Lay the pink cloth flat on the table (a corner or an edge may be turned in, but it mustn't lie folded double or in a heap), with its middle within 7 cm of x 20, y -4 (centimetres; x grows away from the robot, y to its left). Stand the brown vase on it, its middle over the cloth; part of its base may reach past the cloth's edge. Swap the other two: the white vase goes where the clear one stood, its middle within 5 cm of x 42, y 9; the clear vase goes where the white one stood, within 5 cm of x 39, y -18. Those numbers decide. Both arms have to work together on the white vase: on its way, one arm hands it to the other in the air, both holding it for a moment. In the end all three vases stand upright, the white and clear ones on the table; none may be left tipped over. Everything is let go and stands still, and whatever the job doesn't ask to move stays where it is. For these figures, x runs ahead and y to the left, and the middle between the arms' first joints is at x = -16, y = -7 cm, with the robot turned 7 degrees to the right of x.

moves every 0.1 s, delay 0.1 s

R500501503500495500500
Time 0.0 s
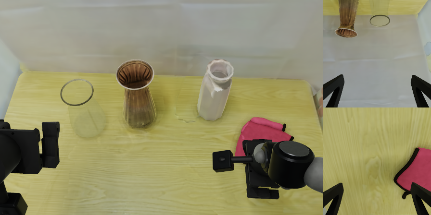C558 R555687311501600499504501600089e606598257 L446616310501563577400498503090e404632223

R499501507500490500500 L498499501
R501503510500485499500 L498499501
R502503514502483498500
R502503514502481498495e495491504
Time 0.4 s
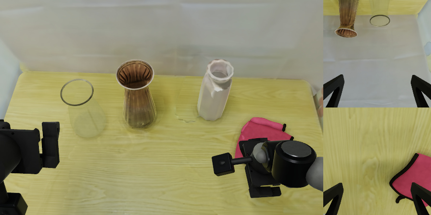C558 R556689314502600499487501599089e606597257 L446616310501563577400498503090e404632223

R500503513501481499495e495491505
R499500517502481499495
R499499519503480499500
R499502515502480499500
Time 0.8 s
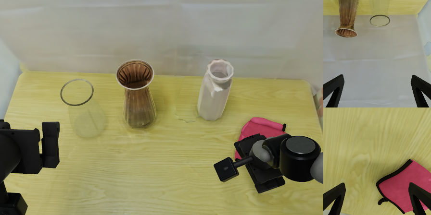C558 R557692317503600500461502592082e605596258 L446616310501563577400498503090e404632223

R500502515502481499500
R499502515502481499495
R499503515501481499495
R498503515501481499495
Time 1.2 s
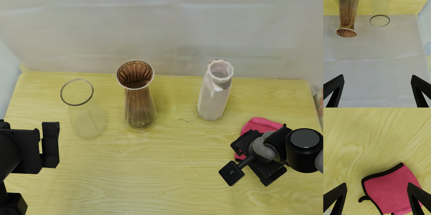C558 R558694323504600502436501577076e604597260 L446616310501563577400498503090e404632223

R498503515502481499500
R498504513502481499500
R498505514502481500500
R497504516502480500495
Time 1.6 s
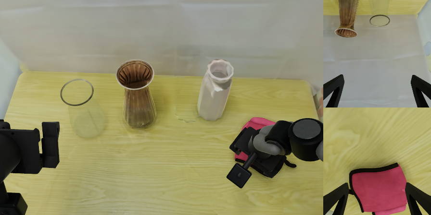C558 R560696327505600504420502560075e604599263 L446616310501563577400498503090e404632223

R497504515502480500495
R496504514502481500495
R497503513502483500500
R496502510501488501500
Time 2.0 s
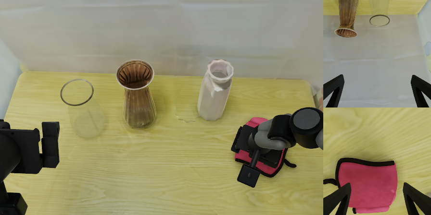C558 R561698331505600507407502536067e602601267 L446616310501563577400498503090e404632223

R496501509501490501500
R496501509502490501500
R496501509502491501500
R496501508501491500500
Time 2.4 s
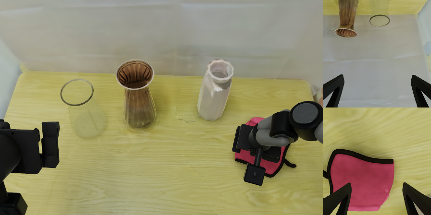C558 R561699333503600508403501526067e601603269 L446616310501563577400498503090e404632223

R496500508501491500500
R495500508501491501500
R496500506501493501500
R496499504501496501500
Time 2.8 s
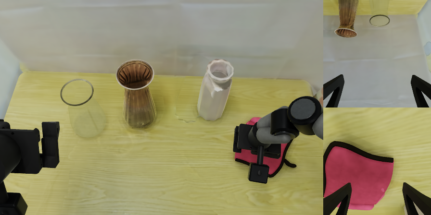C558 R561700335503600509401501516067e600604270 L446616310501563577400498503090e404632223

R495498503
R496498504
R496498503
R496498503
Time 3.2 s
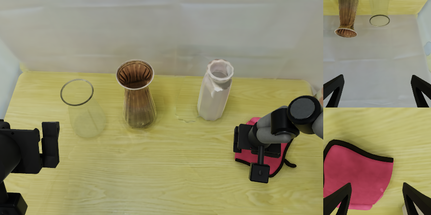C558 R561700336502600509401501515067e600604271 L446616310501563577400498503090e404632223

R497498502
R498499502
hold
hold
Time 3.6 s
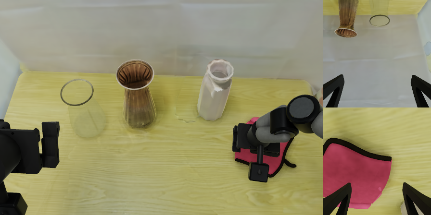C558 R560700336502600510401500514067e599605272 L446616310501563577400498503090e404632223

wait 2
R498507505500501500487
R495514509500502500487
R493520508500502500486
R494520505500501500494
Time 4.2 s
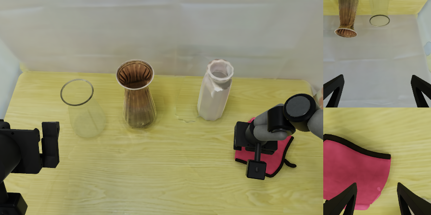C558 R559704339502600509401500515051e598607273 L446616310501563577400498503090e404632223

R496517505
R497513505
R497510504500502500500
R499508503
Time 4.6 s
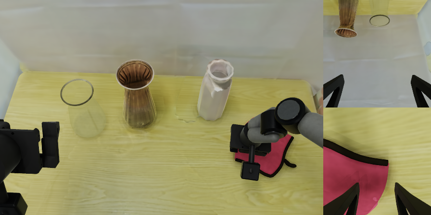C558 R558709340502600509401501515046e597612276 L446616310501563577400498503090e404632223

R500507502
R500507501
R500507501
R499507502
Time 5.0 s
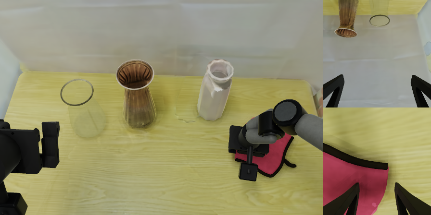C558 R558712340502600509401501516046e596613276 L446616310501563577400498503090e404632223

R500506502
R500505502
R500503502501501500460
R500501501501501500460
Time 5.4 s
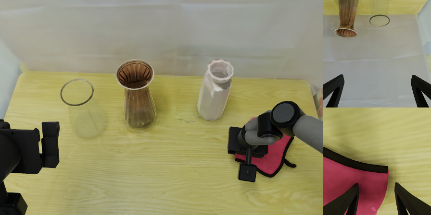C558 R558713340503600509401501516032e596614277 L446616310501563577400498503090e404632223

R499501501501501501468
R500501500501501500489
R501501500500501500493
R500501499500501500493
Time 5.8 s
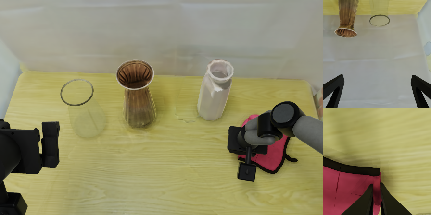C558 R558713341502600510401500516008e596614277 L446616310501563577400498503090e404632223

R499501499500500500493
hold
hold
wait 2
R488496492
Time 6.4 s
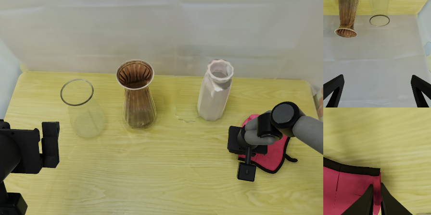C558 R557713341502599510401500517008e596614277 L446616310501563577400498503090e404632223

R477492485
R468491481
R470490486
R469489489
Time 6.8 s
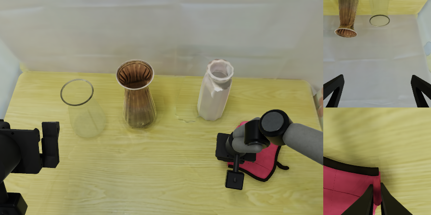C558 R546712335502600509401501517008e596614276 L446616310501563577400498503090e404632223

R480493492
R476496494
R471496495
R459496491
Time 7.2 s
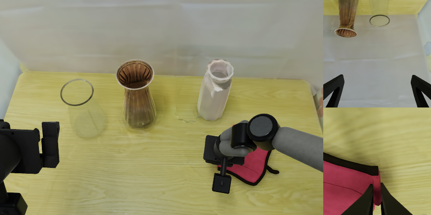C558 R535710332503599510402501517008e594615278 L446616310501563577400498503090e404632223

R471496493
R474498496
R471499495
R459499493
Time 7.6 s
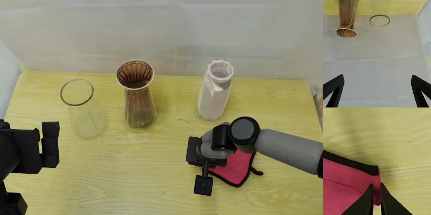C558 R526709331503599511402501518008e591617281 L446616310501563577400498503090e404632223

R471500493
R473500493
R470500494
R460500491
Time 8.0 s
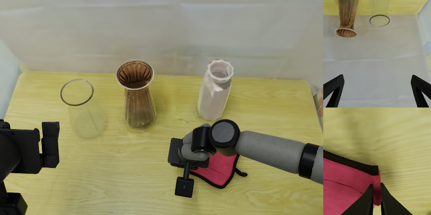C558 R514709330503599511401501517008e586621284 L446616310501563577400498503090e404632223

R472500493
R476501494
R473502496
R462502492
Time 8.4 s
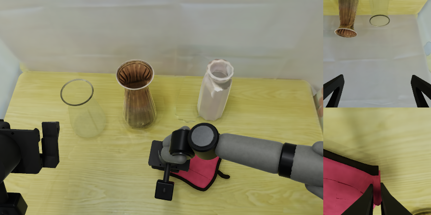C558 R503709328503599511401501517008e580625288 L446616310501563577400498503090e404632223

R473500494
R476501495
R474503496
R463503493
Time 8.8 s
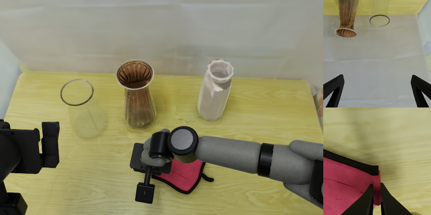C558 R492709326502599510402501517008e572629291 L446616310501563577400498503090e404632223

R473501494
R477503496
R479506497
R475506495
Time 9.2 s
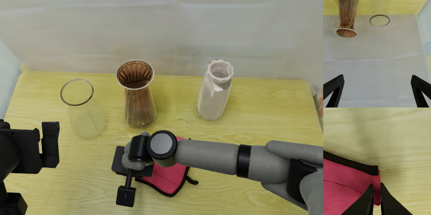C558 R481710324502599510401500517008e564632293 L446616310501563577400498503090e404632223

R477503495
R485503498e484498504
R490504498e487496504
R491503498
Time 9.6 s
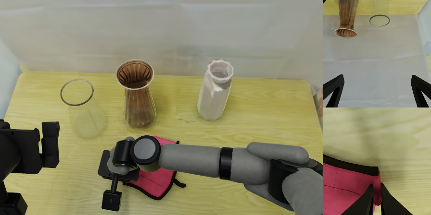C558 R474712321503600509401501516008e558634294 L446616310501563577400498503090e404632223

R490500501
R491501501
R493501501
R495502500
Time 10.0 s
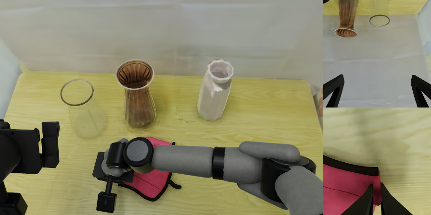C558 R471712322502599510401501516008e555634294 L446616310501563577400498503090e404632223

R495502500
R495503500
R496502500e493495502
R498502500500500500529e495494502
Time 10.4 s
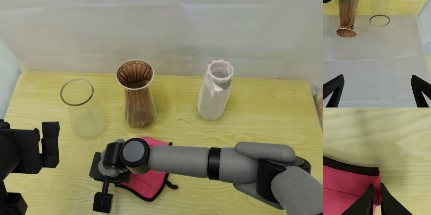C558 R469713321502600510401500517008e553635294 L446616310501563577400498503090e404632223

R500501501500500500529
R501499504500501500523
R501499503500501499505
R501500503
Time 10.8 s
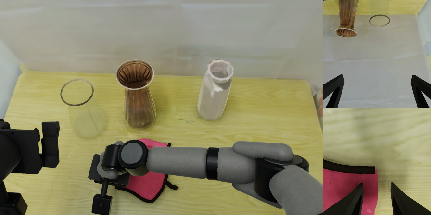C558 R469713320502600509401500516035e552634295 L446616310501563577400498503090e404632223

R500500502
hold
hold
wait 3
R505490503505500500514
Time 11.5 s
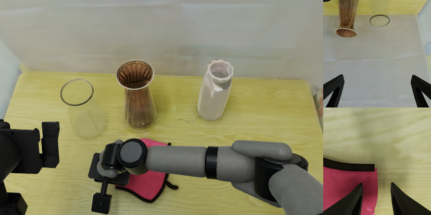C558 R469713321502600509401501517036e553633295 L446616310501563577400498503090e404632223

R509481506510500499514
R517471510516498498540
R525469515518498497540
R533471518519497497529
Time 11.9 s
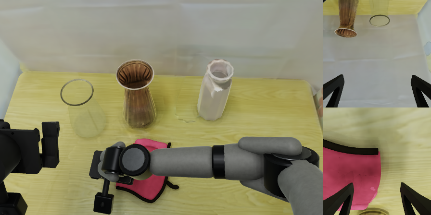C558 R474702325504595530401499515085e559625295 L446616310501563577400498503090e404632223

R536474520519497497509e525465499
R538482519517496497500e525467496
R535485520516494498500
R529488517513495499500
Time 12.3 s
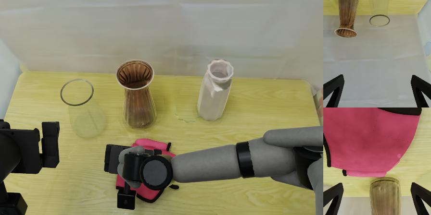C558 R487696331505587549400501510089e567615294 L446616310501563577400498503090e404632223

R531493514511495500500
R532493516511494501500
R535495517511495500500
R535494517512495500500
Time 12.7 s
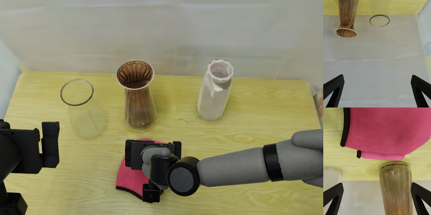C558 R499694337502579562400501503089e575609290 L446616310501563577400498503090e404632223

R533494515512493500500
R534495514511493500500
R535495516511494501500
R535494517512494501500
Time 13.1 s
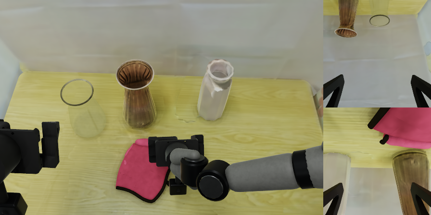C558 R511692342494568573400500493089e583604285 L446616310501563577400498503090e404632223

R536495517511495501500
R537496517511495501500
R537495517512494501500
R537497515511494501500
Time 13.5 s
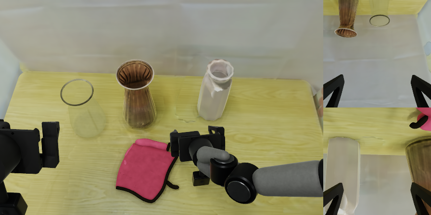C558 R524689349486555582401500484089e589602280 L446616310501563577400498503090e404632223

R535498513510495501500
R529498511509495502500
R525502507506496501500
R521503505504497501500
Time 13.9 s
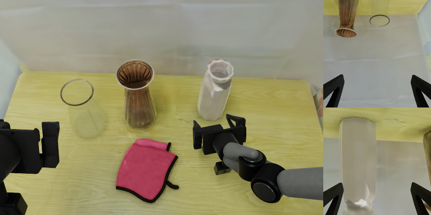C558 R536687354480543588403500478089e592602276 L446616310501563577400498503090e404632223

R514501503504497501500
R512501501503497501500
R510501501503498500500
R510501502502499500500
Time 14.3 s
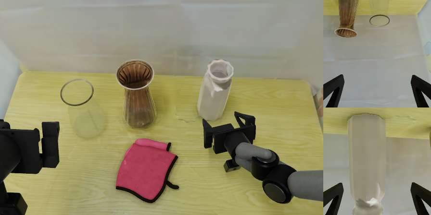C558 R540687356477539589403500475089e594603275 L446616310501563577400498503090e404632223

R508501502502498501500
R507501501
R508501501502499500500
R506501500
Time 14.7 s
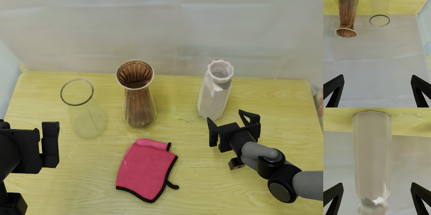C558 R543687357475536590404500473089e594603274 L446616310501563577400498503090e404632223

R506501501502499500500
R505501500
R503501499
R501501498
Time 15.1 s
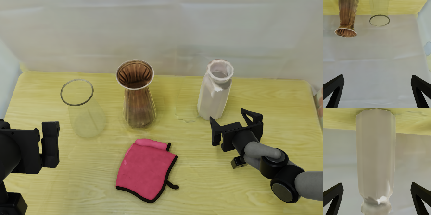C558 R544687357475535590404500473089e594604274 L446616310501563577400498503090e404632223

R501501498
R501501498
hold
hold
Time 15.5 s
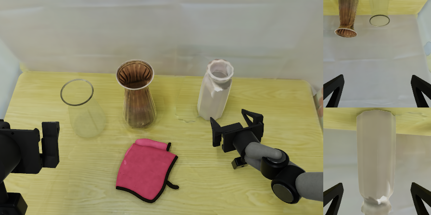C558 R545687357474535590404501472089e595604274 L446616310501563577400498503090e404632223

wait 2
L500500500500500498500e500501500
L500502502498499493500e501503498
L501505505496497485500e502506497
L501506507495495477500e503511495
L501507509495494471500e505515493
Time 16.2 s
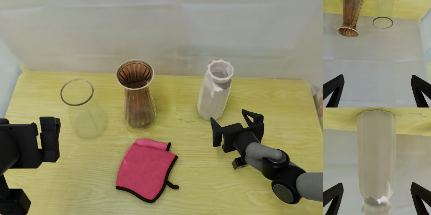C558 R545687357474535590404501472089e595604274 L446618313512567573402520498090e404635222

L499506512494492465500e507518492
L496505515493490460500e508520492
L492505518493488456500e510523492
L486504521494486453500e512525492
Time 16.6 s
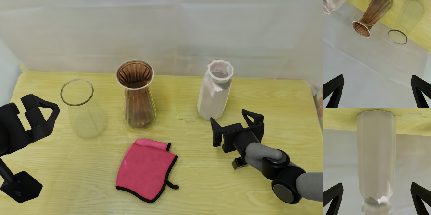C558 R545687357474535590404501472089e595604274 L445621319535563569423561482090e407641220

L480507524493484451500e514527492
L474512525493482450500e516528492
L470518526492480450500e519528493
L467527526491479450500e520529494
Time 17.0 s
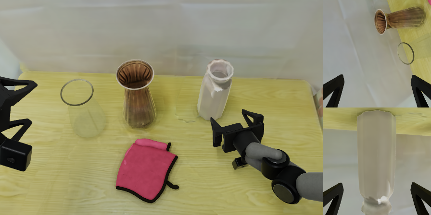C558 R545687357474535590404501472089e595604274 L436627330554542573486590459090e413651217

L469535525489480452500e521528496
L472544523488480454500e523527498
L477550520487481456500e524526499
L485556516486483459500e524524499
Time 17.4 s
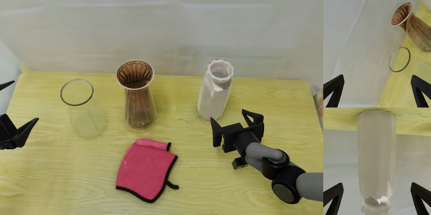C558 R545687357474535590404501472089e595604274 L426648341552521583558562447090e422663216

L493557513486485463500e524521500
L502556511485487468500e523519501
L509551508486489472500e521516502
L513543506488492477500e518513502
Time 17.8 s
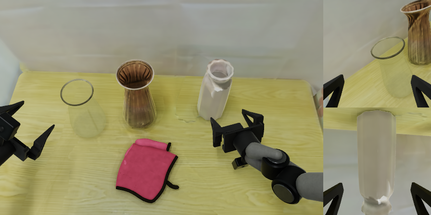C558 R545687357474535590404501472089e595604274 L427669344547519586583524450090e429669216

L514535504490494481500e515511502
L512525502492496486500e512508502
L507514501495497492500e508505501
L502505501498498496500e503502501
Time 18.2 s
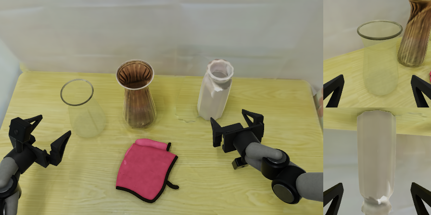C558 R545687357474535590404501472089e595604274 L432680345545522587588502453090e434672216

hold
hold
hold
hold
hold
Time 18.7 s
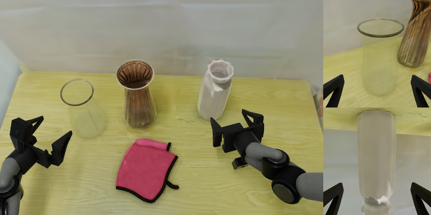C558 R545687357474535590404501472089e595604274 L432680345545521587589501454090e434673217

hold
hold
R496503512 L506500510
R493506523 L513500521
R489508531 L517499529
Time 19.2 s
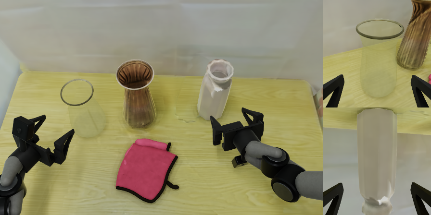C558 R545687362475533591404501473089e593606275 L436680349546520587589498454090e434673220

R485510530 L514499532
R487510526 L512499528
R488507526 L510498527
R488507526 L510499528
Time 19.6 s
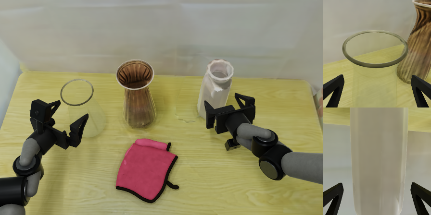C558 R541689374474533591404501472089e589610281 L442680360545520587589498454090e433674229

R491504517 L506500518
R492504509 L501498512
R495506507 L500501509
R498505506498500500475 L500502507500500502468
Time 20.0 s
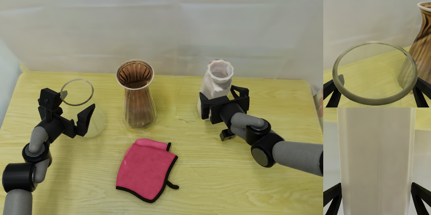C558 R539689380474534591404501472089e586613283 L445680366546520587589499454090e432674235

R497503502499500500475 L500501503500500501468
R498504499498500500486 L498502500500500501481
R499504499498500500488 L498502500500500501485
R499504499498500500489 L498502500500500501485
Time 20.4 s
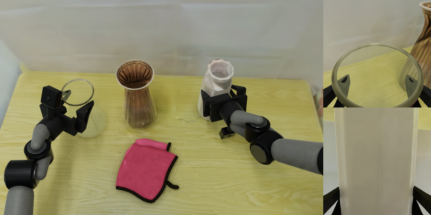C558 R538689381474533591404501472077e585613284 L445679367546520587589499453074e432674236

R499505499498500499488 L498502500500500501485
R499497499 L499495499
R499489499 L498488499
R500479498 L499476500
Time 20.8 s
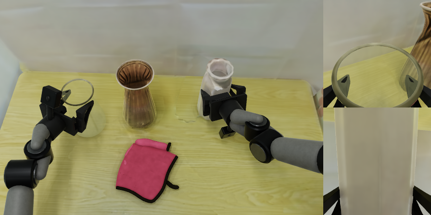C558 R537688380473536589404500471077e586611284 L445679367545522587589499454074e431674237

R502468501 L500465500
R505472504 L503467502503501500490
R504484504 L503478503504501501490e492495503
R503496501 L502491501e494496500
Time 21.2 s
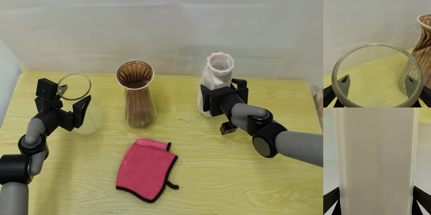C558 R537680380473535590404501471077e587606283 L444672367545522587589499454074e431673237

R502498501 L502493500
R502498501 L502492501
R502498500 L502491501
R501498500 L502492501
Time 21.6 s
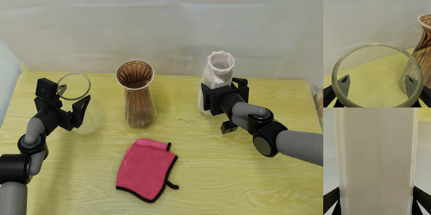C558 R538680380473535590404501471077e587606283 L444672367545522587589499454074e430672237

L502494501
L502495501
L501496501
L500498500
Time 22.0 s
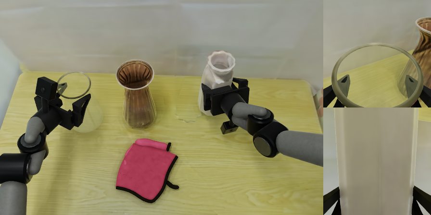C558 R538680380474535590404501471077e587606282 L445671367545521587589500454074e429672237

hold
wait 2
R503494501 L500486501
R506488501 L500472502
R507485501 L498461504500501500490
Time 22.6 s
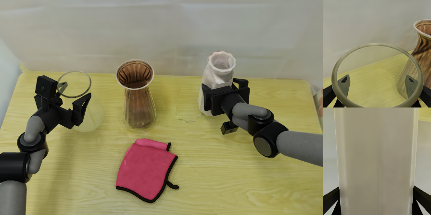C558 R539679380474536590404500472077e588605282 L445666367546521586588499453074e429671239

R506484502 L498460505
R504487501 L498463504500502500490
R502492501 L500478502
R503489501 L499477502
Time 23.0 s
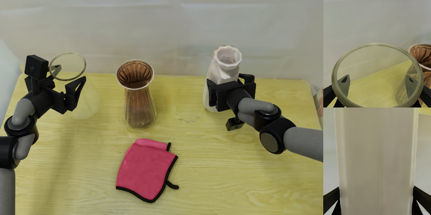C558 R541675381475535590404501473077e589601280 L445651369547519586588501452074e426669245

R505485500 L500475502e488488513
R507479501501498500490 L499461504500501501490e485484518
R505486502 L498473503
R504487502 L500477503
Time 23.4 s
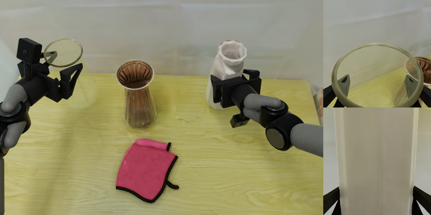C558 R544670381474535590404501472077e590598278 L445640370548519585587501451074e422665250

R504485501 L501475503498501500490
R506478502501498500490 L502462505
R505484503 L499472504
R504485502 L506479504500500500490
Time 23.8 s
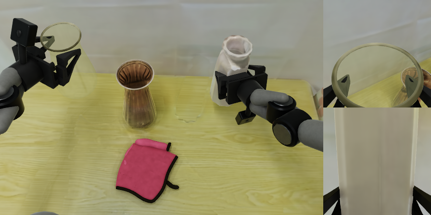C558 R546665381473535590404500471077e592594276 L447628371549520584586501449074e421660258

R503484501500497500490 L513480504
R505479502501497500490 L519469505500501500490e495483523
R507477503 L526471505e498485522
R506478502501498500490 L529482506
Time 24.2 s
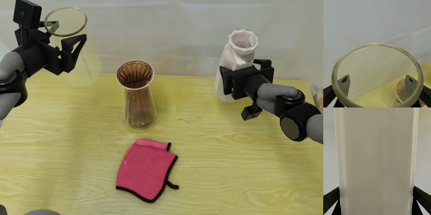C558 R549659381471535589405500469077e592591274 L455619373550521584586501449074e421656265

R505478501500497500490 L532487506499501500490
R506477502500497500490 L535490506
R505477502501496500490 L535492506
R505478502501496500490 L535497506
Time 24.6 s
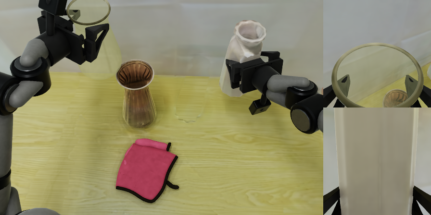C558 R550652381468536588406500465077e593588271 L468616374552521583585500447074e424654271

R504486501 L519498504
R505485502501498500490 L519498504
R505482501 L525499506e511498513
R507477502501497500490 L538501506e516499516
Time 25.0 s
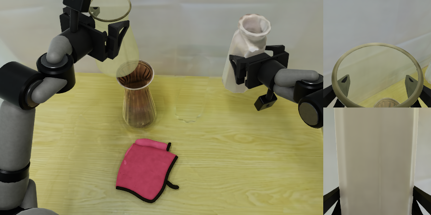C558 R552647380465536586407500462077e594585269 L482616375551522583585501447074e429654277

R505482503 L520499505
R504485502501497500490 L519497506
R506485501500497500490 L524499508
R509479503501497500490 L538499506
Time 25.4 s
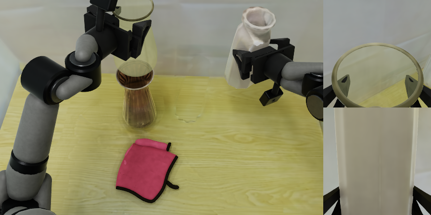C558 R553642380460536585409499458077e594583268 L493617376552522583585500447074e436654281

R507482504 L521497505e524505511
R506484503501498500490 L518497507e527506510
R506485501500497499490 L527502506
R508478502501497499490 L540505505
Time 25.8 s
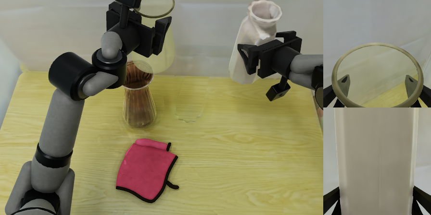C558 R554638380458536583411499455077e594582267 L502616377551521583585501447074e443655284

R507482503 L522501505
R505487502501498500490 L518502506501497499490e527507504
R504491501 L525509507500497500490e533510501
R505487502500498500490e505502497 L539517504498500499490
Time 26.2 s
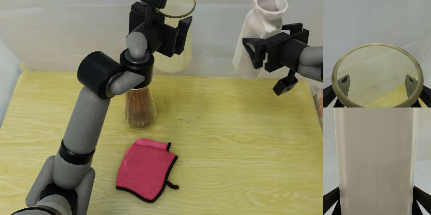C558 R556633381456536582412499453077e595581265 L514619379550521584586501449074e452657286

R505485502501498500490e505502497 L532524503498499499490
R505488500501497500490 L520528505500496499490
R502495497499496499490 L516533505499496500490e523519485
R502497499 L510538504499496500490e523521481
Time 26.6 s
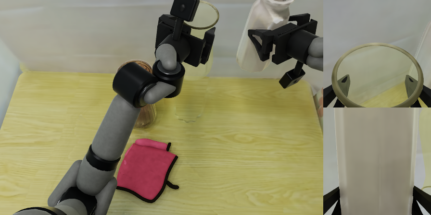C558 R556629380453535581413498450077e595580264 L521628380546521586588502452074e459661283

R504497502 L508538501499497498490
R502497502 L505540500499497499490
R501497501 L502527501
R501498501e505505499 L499527501499497501490e514514483
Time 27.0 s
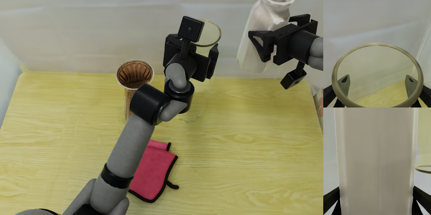C558 R557628381453535581413499450077e596581264 L523642380543521588590500456074e464668275

R501498501e506506499 L499531501500496500490e518516478
L503540498499497499490
R501508498 L506528498
R499502499 L501525500
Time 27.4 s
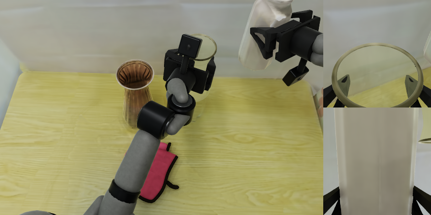C558 R558628381453535581414500450077e596581264 L523654380540522589591500459074e467672269

R499497501 L501527501e512510483
R499496501 L501542500499499500490e514512478
R500498500 L503534498497499499490
R501501499 L502526499
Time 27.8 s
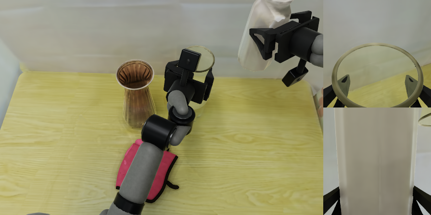C558 R557627381452535581414500449077e597582264 L524666379539522589592499460074e469675264

Re505505499 L501517502
Re505506499 L500527501
L500528499e509505489
R501503500 L501520498e511504490
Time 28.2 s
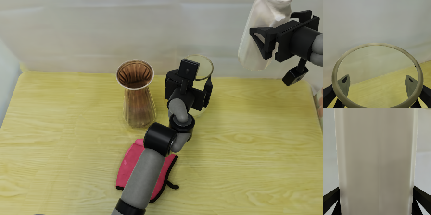C558 R557627381452535581414500449077e598583264 L524673380539521590592500460074e469677261

L501513500
L503508501
L502508501
L502508500
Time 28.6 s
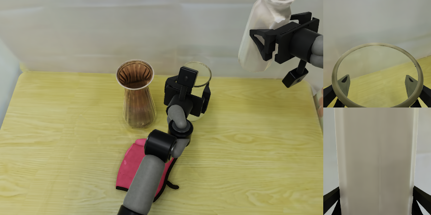C558 R558628381453535581414500449077e598583264 L523677380539521590592500460074e471678259

L503507500
Re505505498 L502507501
Re505506498 L501507501
R501502499 L502507500e509501496
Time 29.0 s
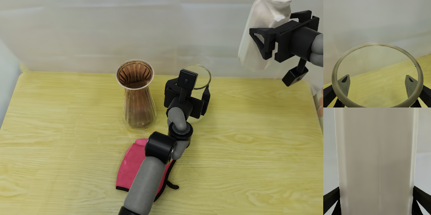C558 R557626381452534581414500449077e599584264 L523679380539521590592499460074e471678258

R502504499 L502505500e509501496
L502505500499500500517
L502505499499500501517
L502505499499500501514
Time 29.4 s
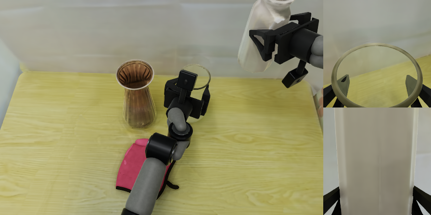C558 R558628381453535581414500449077e599584263 L523679380539520590592500461088e472678258

L502507499
L502506499
L502505499
L501505499
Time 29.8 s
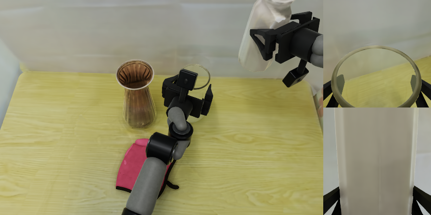C558 R558627381453535581414500449077e599585263 L523679380538519590592500461089e473678258

L501505499
L501503499
L501502499
hold
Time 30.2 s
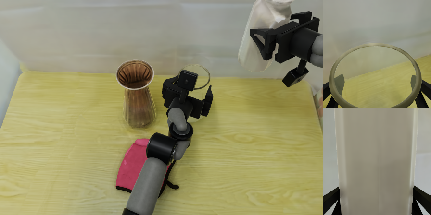C558 R558627381453535581414500449077e599585263 L524680380538520590592500461089e473678257

hold
L498501495
L496500490
L493500482
L491501475
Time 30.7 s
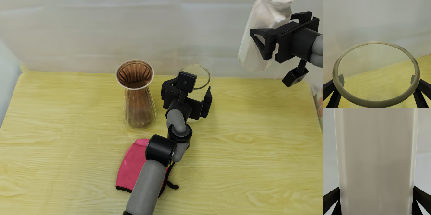C558 R558627381453535581414500449077e599585263 L522679377538520590592500461089e471679254

L489495471499502500500
L488487470
L491484476
L497477488500503500500
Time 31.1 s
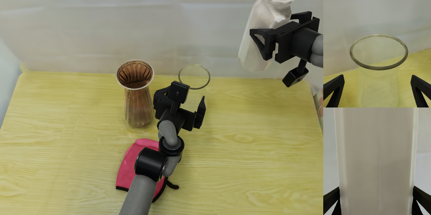C558 R558627381453535581414500449077e599585263 L517674367539520590592500460089e467681248

Re504505499 L500471497499504500500
Re504506499 L501461502501504499500
R501502499 L501456503502504499500
R501505499 L502460502501505499500
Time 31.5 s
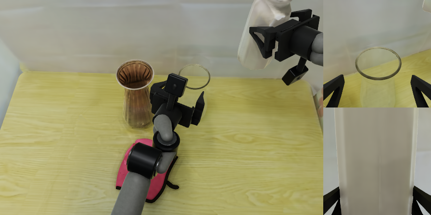C558 R557627381452535581414500449077e600586263 L516664367543523588590500456089e465680251

L501458503502505499500
R491498500500499500490 L497458503502505499500
R481497500501497500490 L491459504501505499500
R474498499501495500490 L490460503501505499500
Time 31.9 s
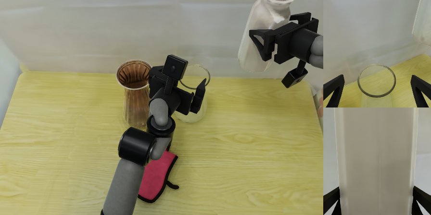C558 R556628381452535580414500449076e600586264 L515650368549522584587500450089e464677259

R465499499500493500490 L487461502501507499500
R459498498500492501490 L483463501501508500500e481488522
R457498498500492501490e496509513 L481465501502507500500
R457497498501492500490e495510514 L480469499502508501500
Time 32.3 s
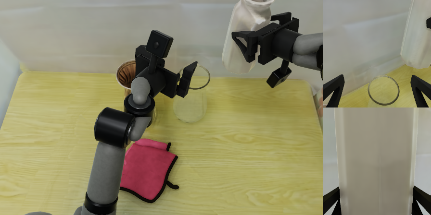C558 R543628381446535576419500442076e598588268 L509636369556521580582499442089e459673267

R458498498501492500490 L477472498501509500500
R459504496499492500490 L475474499501508501500
R458502496499492500490 L476475498501508501500
R459499498500492500490 L474476497501509501500
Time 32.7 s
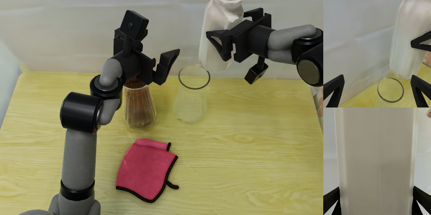C558 R528628380438536570425500434076e595590273 L498627370565521573575499434089e451669273

R460498499501492501490 L472478498501509501500e466482508
R461498499501493501490 L473479498501509501500e465480507
R461498498500493500490 L471480499500509501500
R461499498500492500490 L472478499501509501500
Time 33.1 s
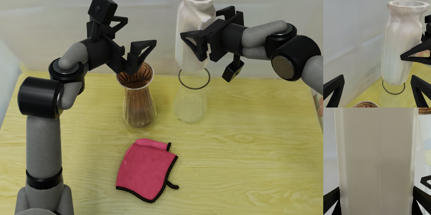C558 R514628380432535564431500427076e591592279 L486619369573521565566498425089e440662276

R461498499500492500490 L473478499502509501500
R459498498500492501490 L472479499501509501500
R460499497500492501490e483512517 L473480499501508501500
R462497497500492501490 L479482499502506501500
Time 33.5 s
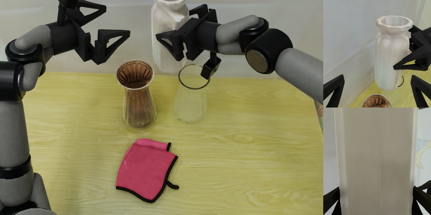C558 R499628380426535558439500421076e584595285 L475612370580521556557499418089e432655278

R467500498500494500490 L486486499502505501500e482484499
R472501497500495500490 L490490499501504501500e485486498
R477499497500495501490 L490491499
R484498499500496501490 L494492499
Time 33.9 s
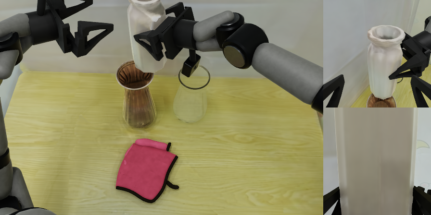C558 R489628380422535552444500417076e579597290 L470609370583521552554499416089e427650278

R487499500 L498494499
R487499499500498500490 L500496499
R488499499500497500490 L500496499
R491498500 L500496499
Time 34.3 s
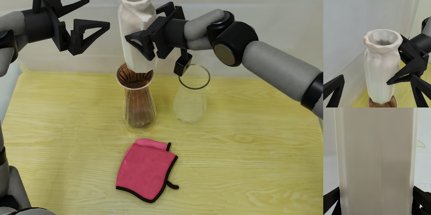C558 R484628380421535550447500415076e576598292 L469608370583521552553500415089e426649278

R492498500e497507504 L500497499
R492498499e497508503
R492499498499498501490
R490500496499497501490
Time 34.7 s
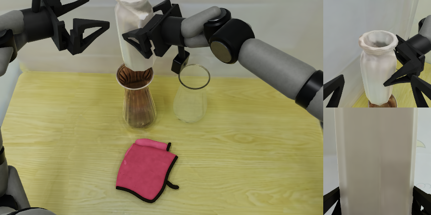C558 R483628380421536550447500415076e575599293 L469607370583521552553500415089e425649278

R492497498
R496498500
hold
hold
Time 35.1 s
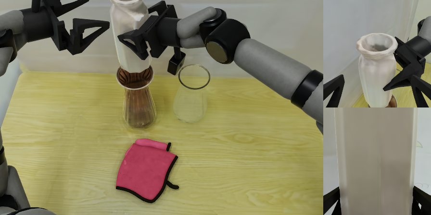C558 R481628380420535548448500414076e574600293 L469607370583521552553500415089e425649278

R498499499
R498499500
hold
hold
hold
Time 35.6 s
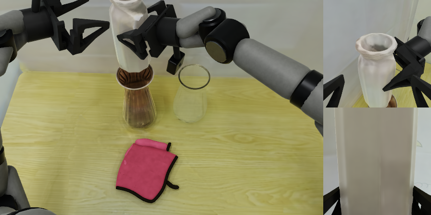C558 R481627380419535548449500414076e574600293 L469607370583521552553500415089e426649279

hold
L512500508
L522501515
L520501513
L513501512
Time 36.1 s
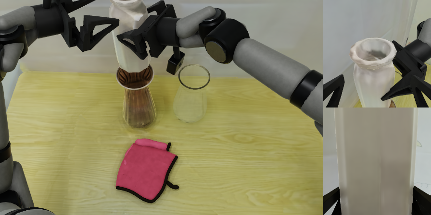C558 R481627380419535548449500414076e574600293 L476607372584521550551500414089e427648281

L511502513
L515502512
L511501510
L509501509
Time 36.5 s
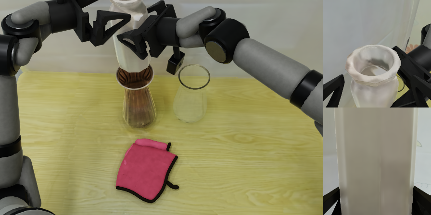C558 R481627380419535548449500414076e574600293 L480607376583521551552500415089e430647283

L507502507
L506502507
L505502506
L506501506
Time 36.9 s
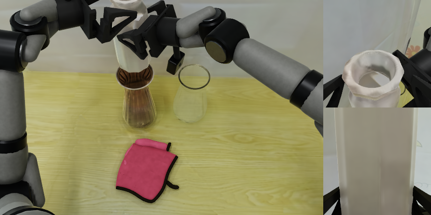C558 R481627380419535548449500414076e574600293 L483607377583521551552500415089e431647285

L506502507
L505502506
L502502504500500500460
L500501503500500500460
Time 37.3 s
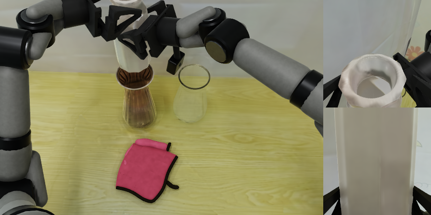C558 R481627380419535548449500414076e574600293 L484607379583520551552501415075e432647286

L501502502499500500460
L502502500499500500460
L502502500499500500460
L502502500500500500460
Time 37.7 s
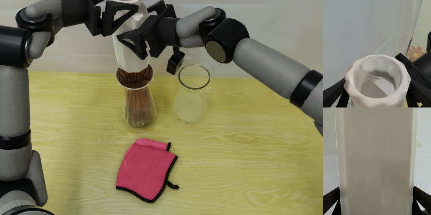C558 R481627380419535547449499414076e574600293 L484607379583520552553501415068e432646286

L502502500
L501502500
hold
hold
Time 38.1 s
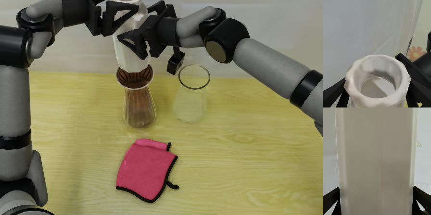C558 R481628380419535547449499414076e574600293 L484607379583521552553501415068e432646286

R500500499501500500515
R500500499501500500515
R500500500500500500512
L498498500
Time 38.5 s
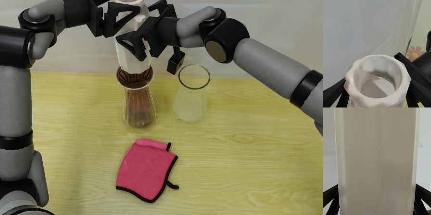C558 R481628380420535548449500414089e574600293 L485608379583521551552500415068e433647286

L498498500
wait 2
R505499497
R510499494
R519500491
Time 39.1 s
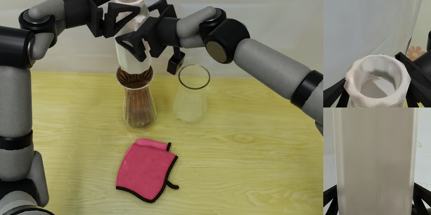C558 R482627379419535547449500414089e576600292 L485608379583521551552500415068e433647286

R526502489
R530504484500502500500
R532506481500504500500
R533507480499504500500
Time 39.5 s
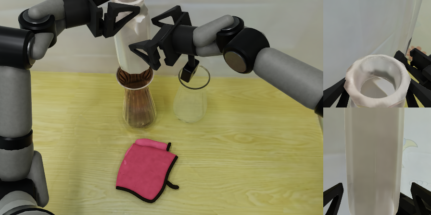C558 R492628370420534549448501415089e586597285 L484608379583521551552500415068e432647286

R525514479499508500500 L490500501500498500490
R516522477499513500500 L480500501499495500490
R508526476498512500500 L478500501500494500490
R503525480499512500500 L473503501499494500490
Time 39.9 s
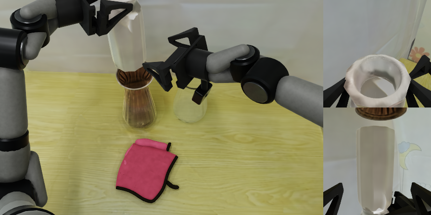C558 R496635362426535558438500421089e593596278 L479607380581520555557501418068e431647285

R501525486500514501500 L466503502499492500490
R496527482500512501500 L463503502499491501490
R495531485500512501500 L468510501499491501490
R496532489501514501500 L467516501499491500490
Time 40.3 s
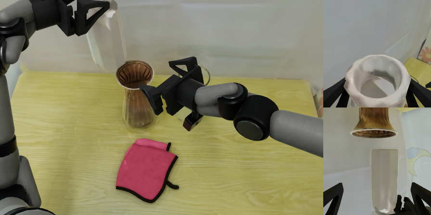C558 R496646356441533574422501437089e595602276 L464608380573520565566501425068e429649281

R494532490500512501500 L468518502499491500490
R488533488500510502500 L476526502499492500490
R489533492502512502500 L485531501500493501490
R489536492502512502500 L489534501500493500490
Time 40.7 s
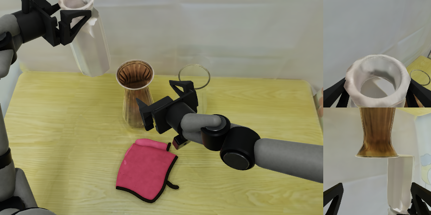C558 R494657353452530582414501449089e593610278 L456616381567521571573500432068e429654276

R491539495501511502500 L492538502500494500490
R491537498502512502500e479527513 L497537501500496500490
R491537497502511502500e475523514 L500537501500497500490
R490529496502508501500 L502537501500497500490
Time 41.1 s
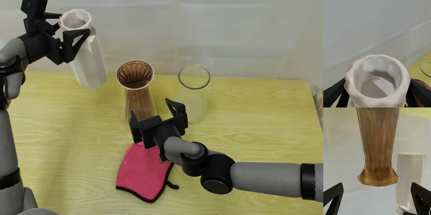C558 R491673351466528590407501464089e587621282 L453630381562521576578500437068e431662269

R492519500503507501500 L502538501500496500490
R493518499502506501500 L501537500500496500490
R496514498500503500500e484497510 L502537500500496499490
R498507498e487485511 L501538501500496500490
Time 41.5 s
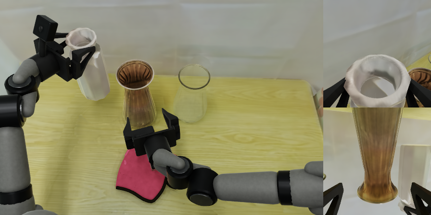C558 R489681349472526592404500471089e581626285 L453646381557521579581501441068e435668262

R500497503 L501538501500497500490e504510484
R500492508 L499537501499497499490e503508486
R500500502 L500533500499497499490
Re490487507 L502527500
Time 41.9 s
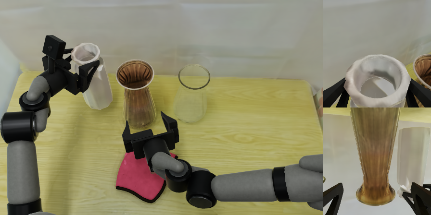C558 R488679351472525593404500471089e579623287 L453658381554521581583500445068e437672258

Re489484508 L502522501500498500490
R499497502 L500516501
R500497502 L501513501
L501512501
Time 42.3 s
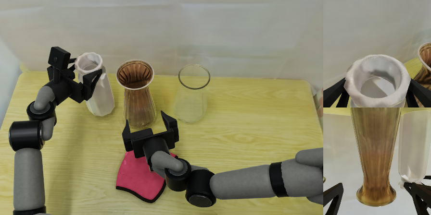C558 R489679351473525593404500472089e576620289 L453664381553521582584500446068e438673255

R501502499e490487506 L502512501500499500490
Re489486507 L501510501
R499497502 L501509501
R500497502 L501508501
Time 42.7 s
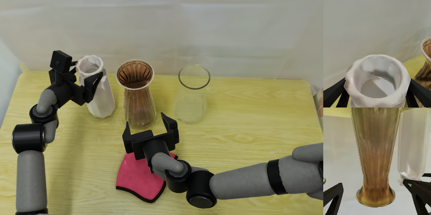C558 R488679351472525593404501471089e575618290 L453667381552521583585500447068e439674254

L502507501500499500490
L501508501
R501502500e491490504 L501507501
Re492491504 L502504501500499500522
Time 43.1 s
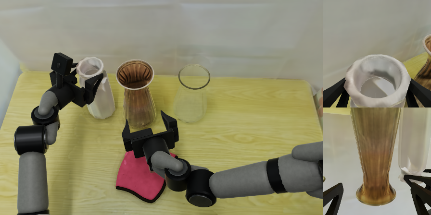C558 R489680351473526593404500472089e574617290 L453668381552520583585501447068e439674254

R499498501 L502504500500499500522
L502504500500500500521
L501504500
R501502499 L502502501
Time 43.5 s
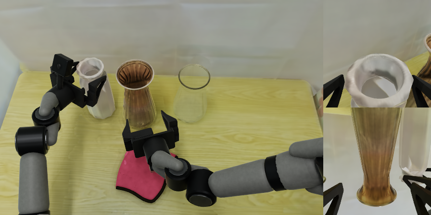C558 R489679351473525593404501472089e573615291 L453669381551520584585501448089e440674254

L501503500
L501502500
hold
hold
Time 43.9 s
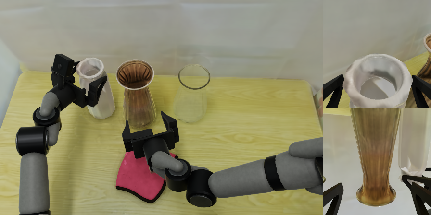C558 R489679351473525593404501471089e572615291 L453669382551520583585501447089e440675254

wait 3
R496500512 L498500496
R492500523 L495500492
R487498532 L493501487
R484500532 L491499484
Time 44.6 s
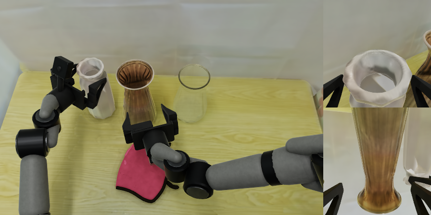C558 R487678360474524594404501473089e570616292 L452670380551520584586501448089e440675252

R486504526 L493499485
R488504523 L489497478
R488504522 L485493471
R491503518 L487496474
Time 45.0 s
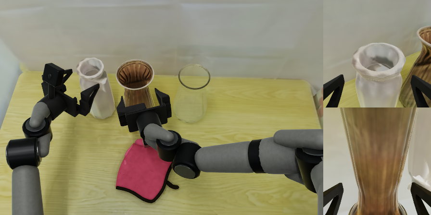C558 R483678372474524594404501473089e565618295 L445667371550519584586502449089e439676245

R493503512 L492498479
R494505508 L493494480
R496504504499499500461 L494493487
R497503501499499500461 L500498494
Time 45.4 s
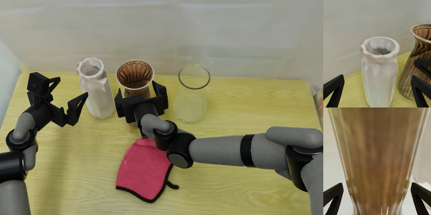C558 R482678376473524593404501472076e562619295 L442666365550520584586502449089e439677240

R498503498499499500475 L504500498
R499503498499500500487 L503500498
R499503498499500500487 L503500498
R498503498499500500487 L503500498
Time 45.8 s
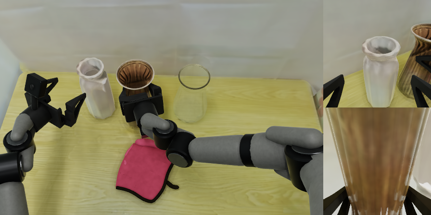C558 R482678376473524593404501472064e562619295 L442666365550520584586501449089e438677240

R498496498 L502500499
R499489498
R499490498
R501487501
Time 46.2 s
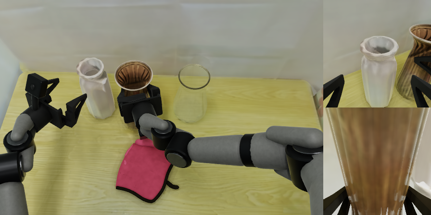C558 R480678374472526592404500471064e563619295 L443666365551520584585501448089e438676240

R503483504 Le494497498
R502481504 Le494497498
R501481504
R501483504
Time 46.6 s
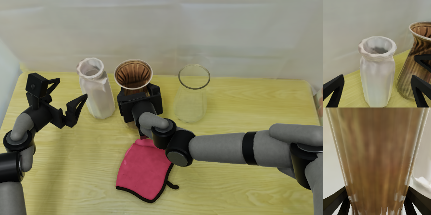C558 R481676374473527592404501471064e564617295 L443666365552520583585501447089e437676239

R501483505
R501483505
R501482505
R500483505
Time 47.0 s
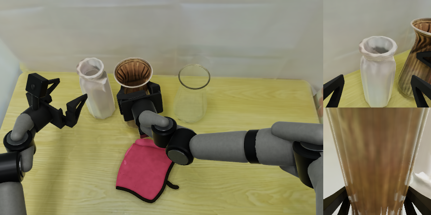C558 R481674374473527592404501471064e564615295 L443666365551520583585501448089e437676239

R500485505
R501487505
R501488504
R501489504
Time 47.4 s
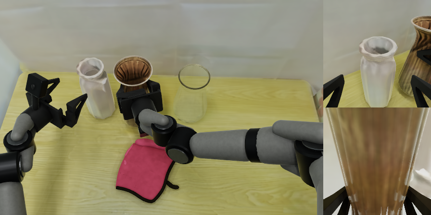C558 R481673374473527592404501472064e564614295 L443665365551520584585501448089e437676239

R500489504
R500489504
R500491504
R500495502
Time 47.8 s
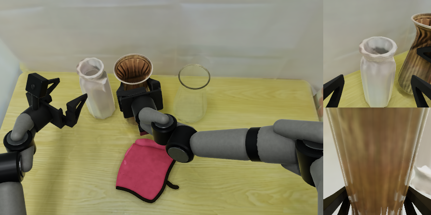C558 R481671375473526593404501472064e565614295 L443665365551520583585501448089e437676239

R500498501
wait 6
R501499488500495500490
R503499476500491500490
R505501466500487499490
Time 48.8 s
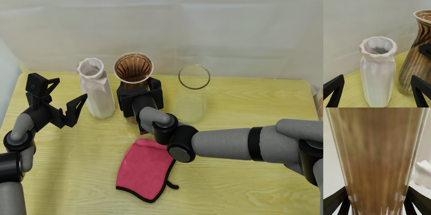C558 R481669371468525591406500467064e567612294 L443665365551520583585501448089e437676239

R508502464500487499490
R507500470501489499490
R506499470501489500490
R505499466500487500490
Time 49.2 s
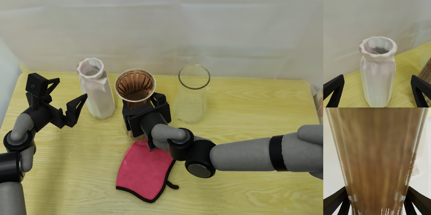C558 R483669358454525585412500453064e574607291 L443665365551520583585501448089e437676239

R505501468500488499490
R506501469500489499490
R506500466500488500490
R504501467500488500490
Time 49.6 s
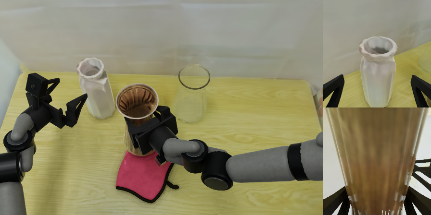C558 R484669343439525575422500437064e580603287 L443665365551520583585501448089e437676239

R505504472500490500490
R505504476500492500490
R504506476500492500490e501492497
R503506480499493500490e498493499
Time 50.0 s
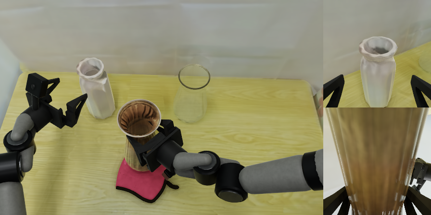C558 R486670335432525569428500430064e582601285 L443665365551520583585501448089e437676239

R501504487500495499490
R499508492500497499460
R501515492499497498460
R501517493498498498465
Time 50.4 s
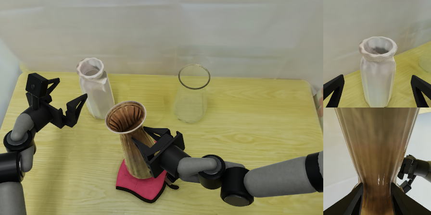C558 R485668333429522567432501427015e582599285 L443665365551520583585501448089e437676239

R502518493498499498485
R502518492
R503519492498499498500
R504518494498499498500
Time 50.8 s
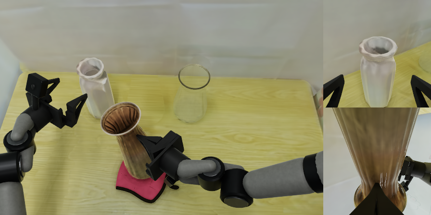C558 R485671332428522566433501426000e581601285 L443666365551520583585501448089e437676239

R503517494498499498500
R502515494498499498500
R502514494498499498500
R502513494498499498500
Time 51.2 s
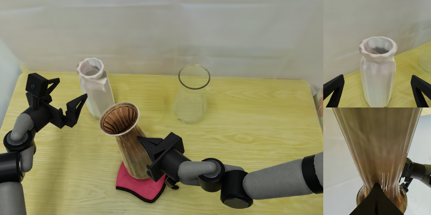C558 R485672332428522566433501426000e581602285 L443666365551520583585501448089e437676239

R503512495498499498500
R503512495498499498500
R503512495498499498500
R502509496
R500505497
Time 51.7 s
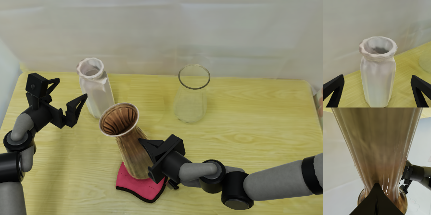C558 R486674331428524565433500426000e581603285 L443666365551520583585501448089e437676239

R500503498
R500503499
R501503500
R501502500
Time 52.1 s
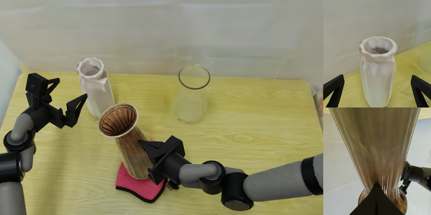C558 R486675331427524564434500425000e581603285 L443666365551520583585501448089e437676239

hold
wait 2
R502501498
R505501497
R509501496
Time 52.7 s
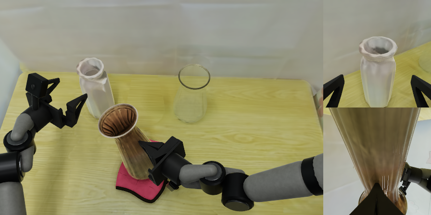C558 R487676330427525564434501425000e582603285 L443666365551520583585501448089e437676239

R511500496
R512500495
R511498494
R511497494
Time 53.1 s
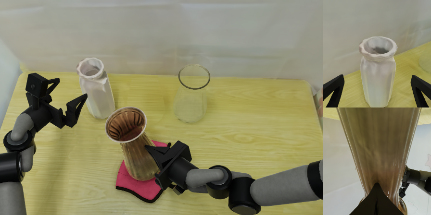C558 R491678327428526564434501425000e583602283 L443666365551520583585501448089e437676239

R511498494
R511498494
R510498494
R511498494
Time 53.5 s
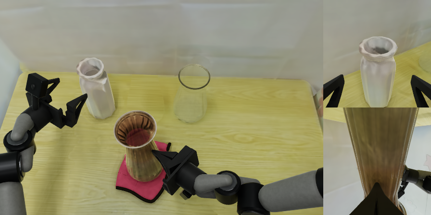C558 R496679325428526564434502425000e586602281 L443666365551520583585501448089e437676239

R510498494
R509495494499501500540
R507492495497501498540
R508488493495500496540
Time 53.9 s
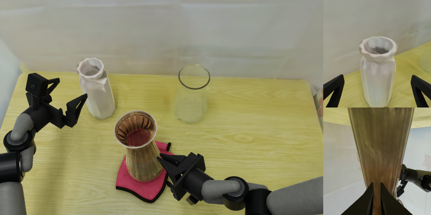C558 R499678321428530563434500425036e588598279 L443666365551520583585501448089e437676239

R512485496495501494540
R514486494495501493540
R513486495495501493534
R510488496496501494517e513483479
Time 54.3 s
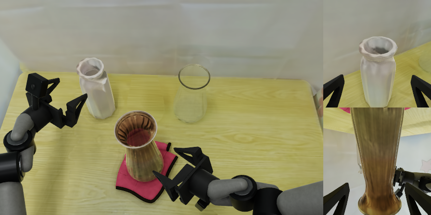C558 R503675318431540560434500425085e590591274 L443666365551520583585501448089e437676239

R508489497497501496506e514491480
R505492500
R502496500
R499496501
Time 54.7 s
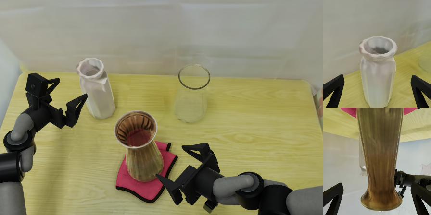C558 R505673318433545559434501425089e592587269 L443666365551520583585501448089e437676239

R499496501
R499497500
R499497500
R500497501
R500498501
hold
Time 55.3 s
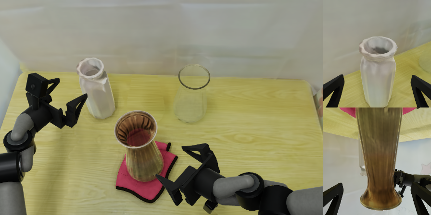C558 R505673317433545559434500425090e593587269 L443666365551520583585501448089e437676239

hold
hold
hold
hold
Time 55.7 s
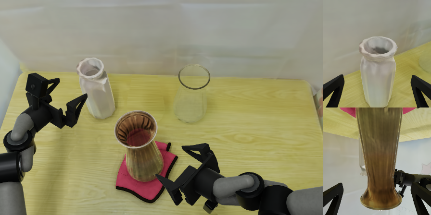C558 R505673317433545559434500425090e593587269 L443666365551520583585501448089e437676239

hold
hold
hold
hold
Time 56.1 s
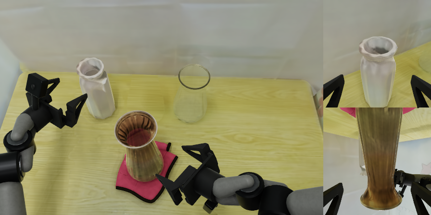C558 R505673317433545559434500425090e593587269 L443666365551520583585501448089e437676239

hold
hold
hold
hold
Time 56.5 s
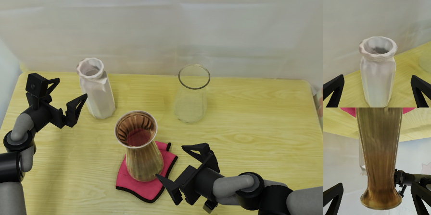C558 R505673317433545559434500425090e593587269 L443666365551520583585501448089e437676239

done
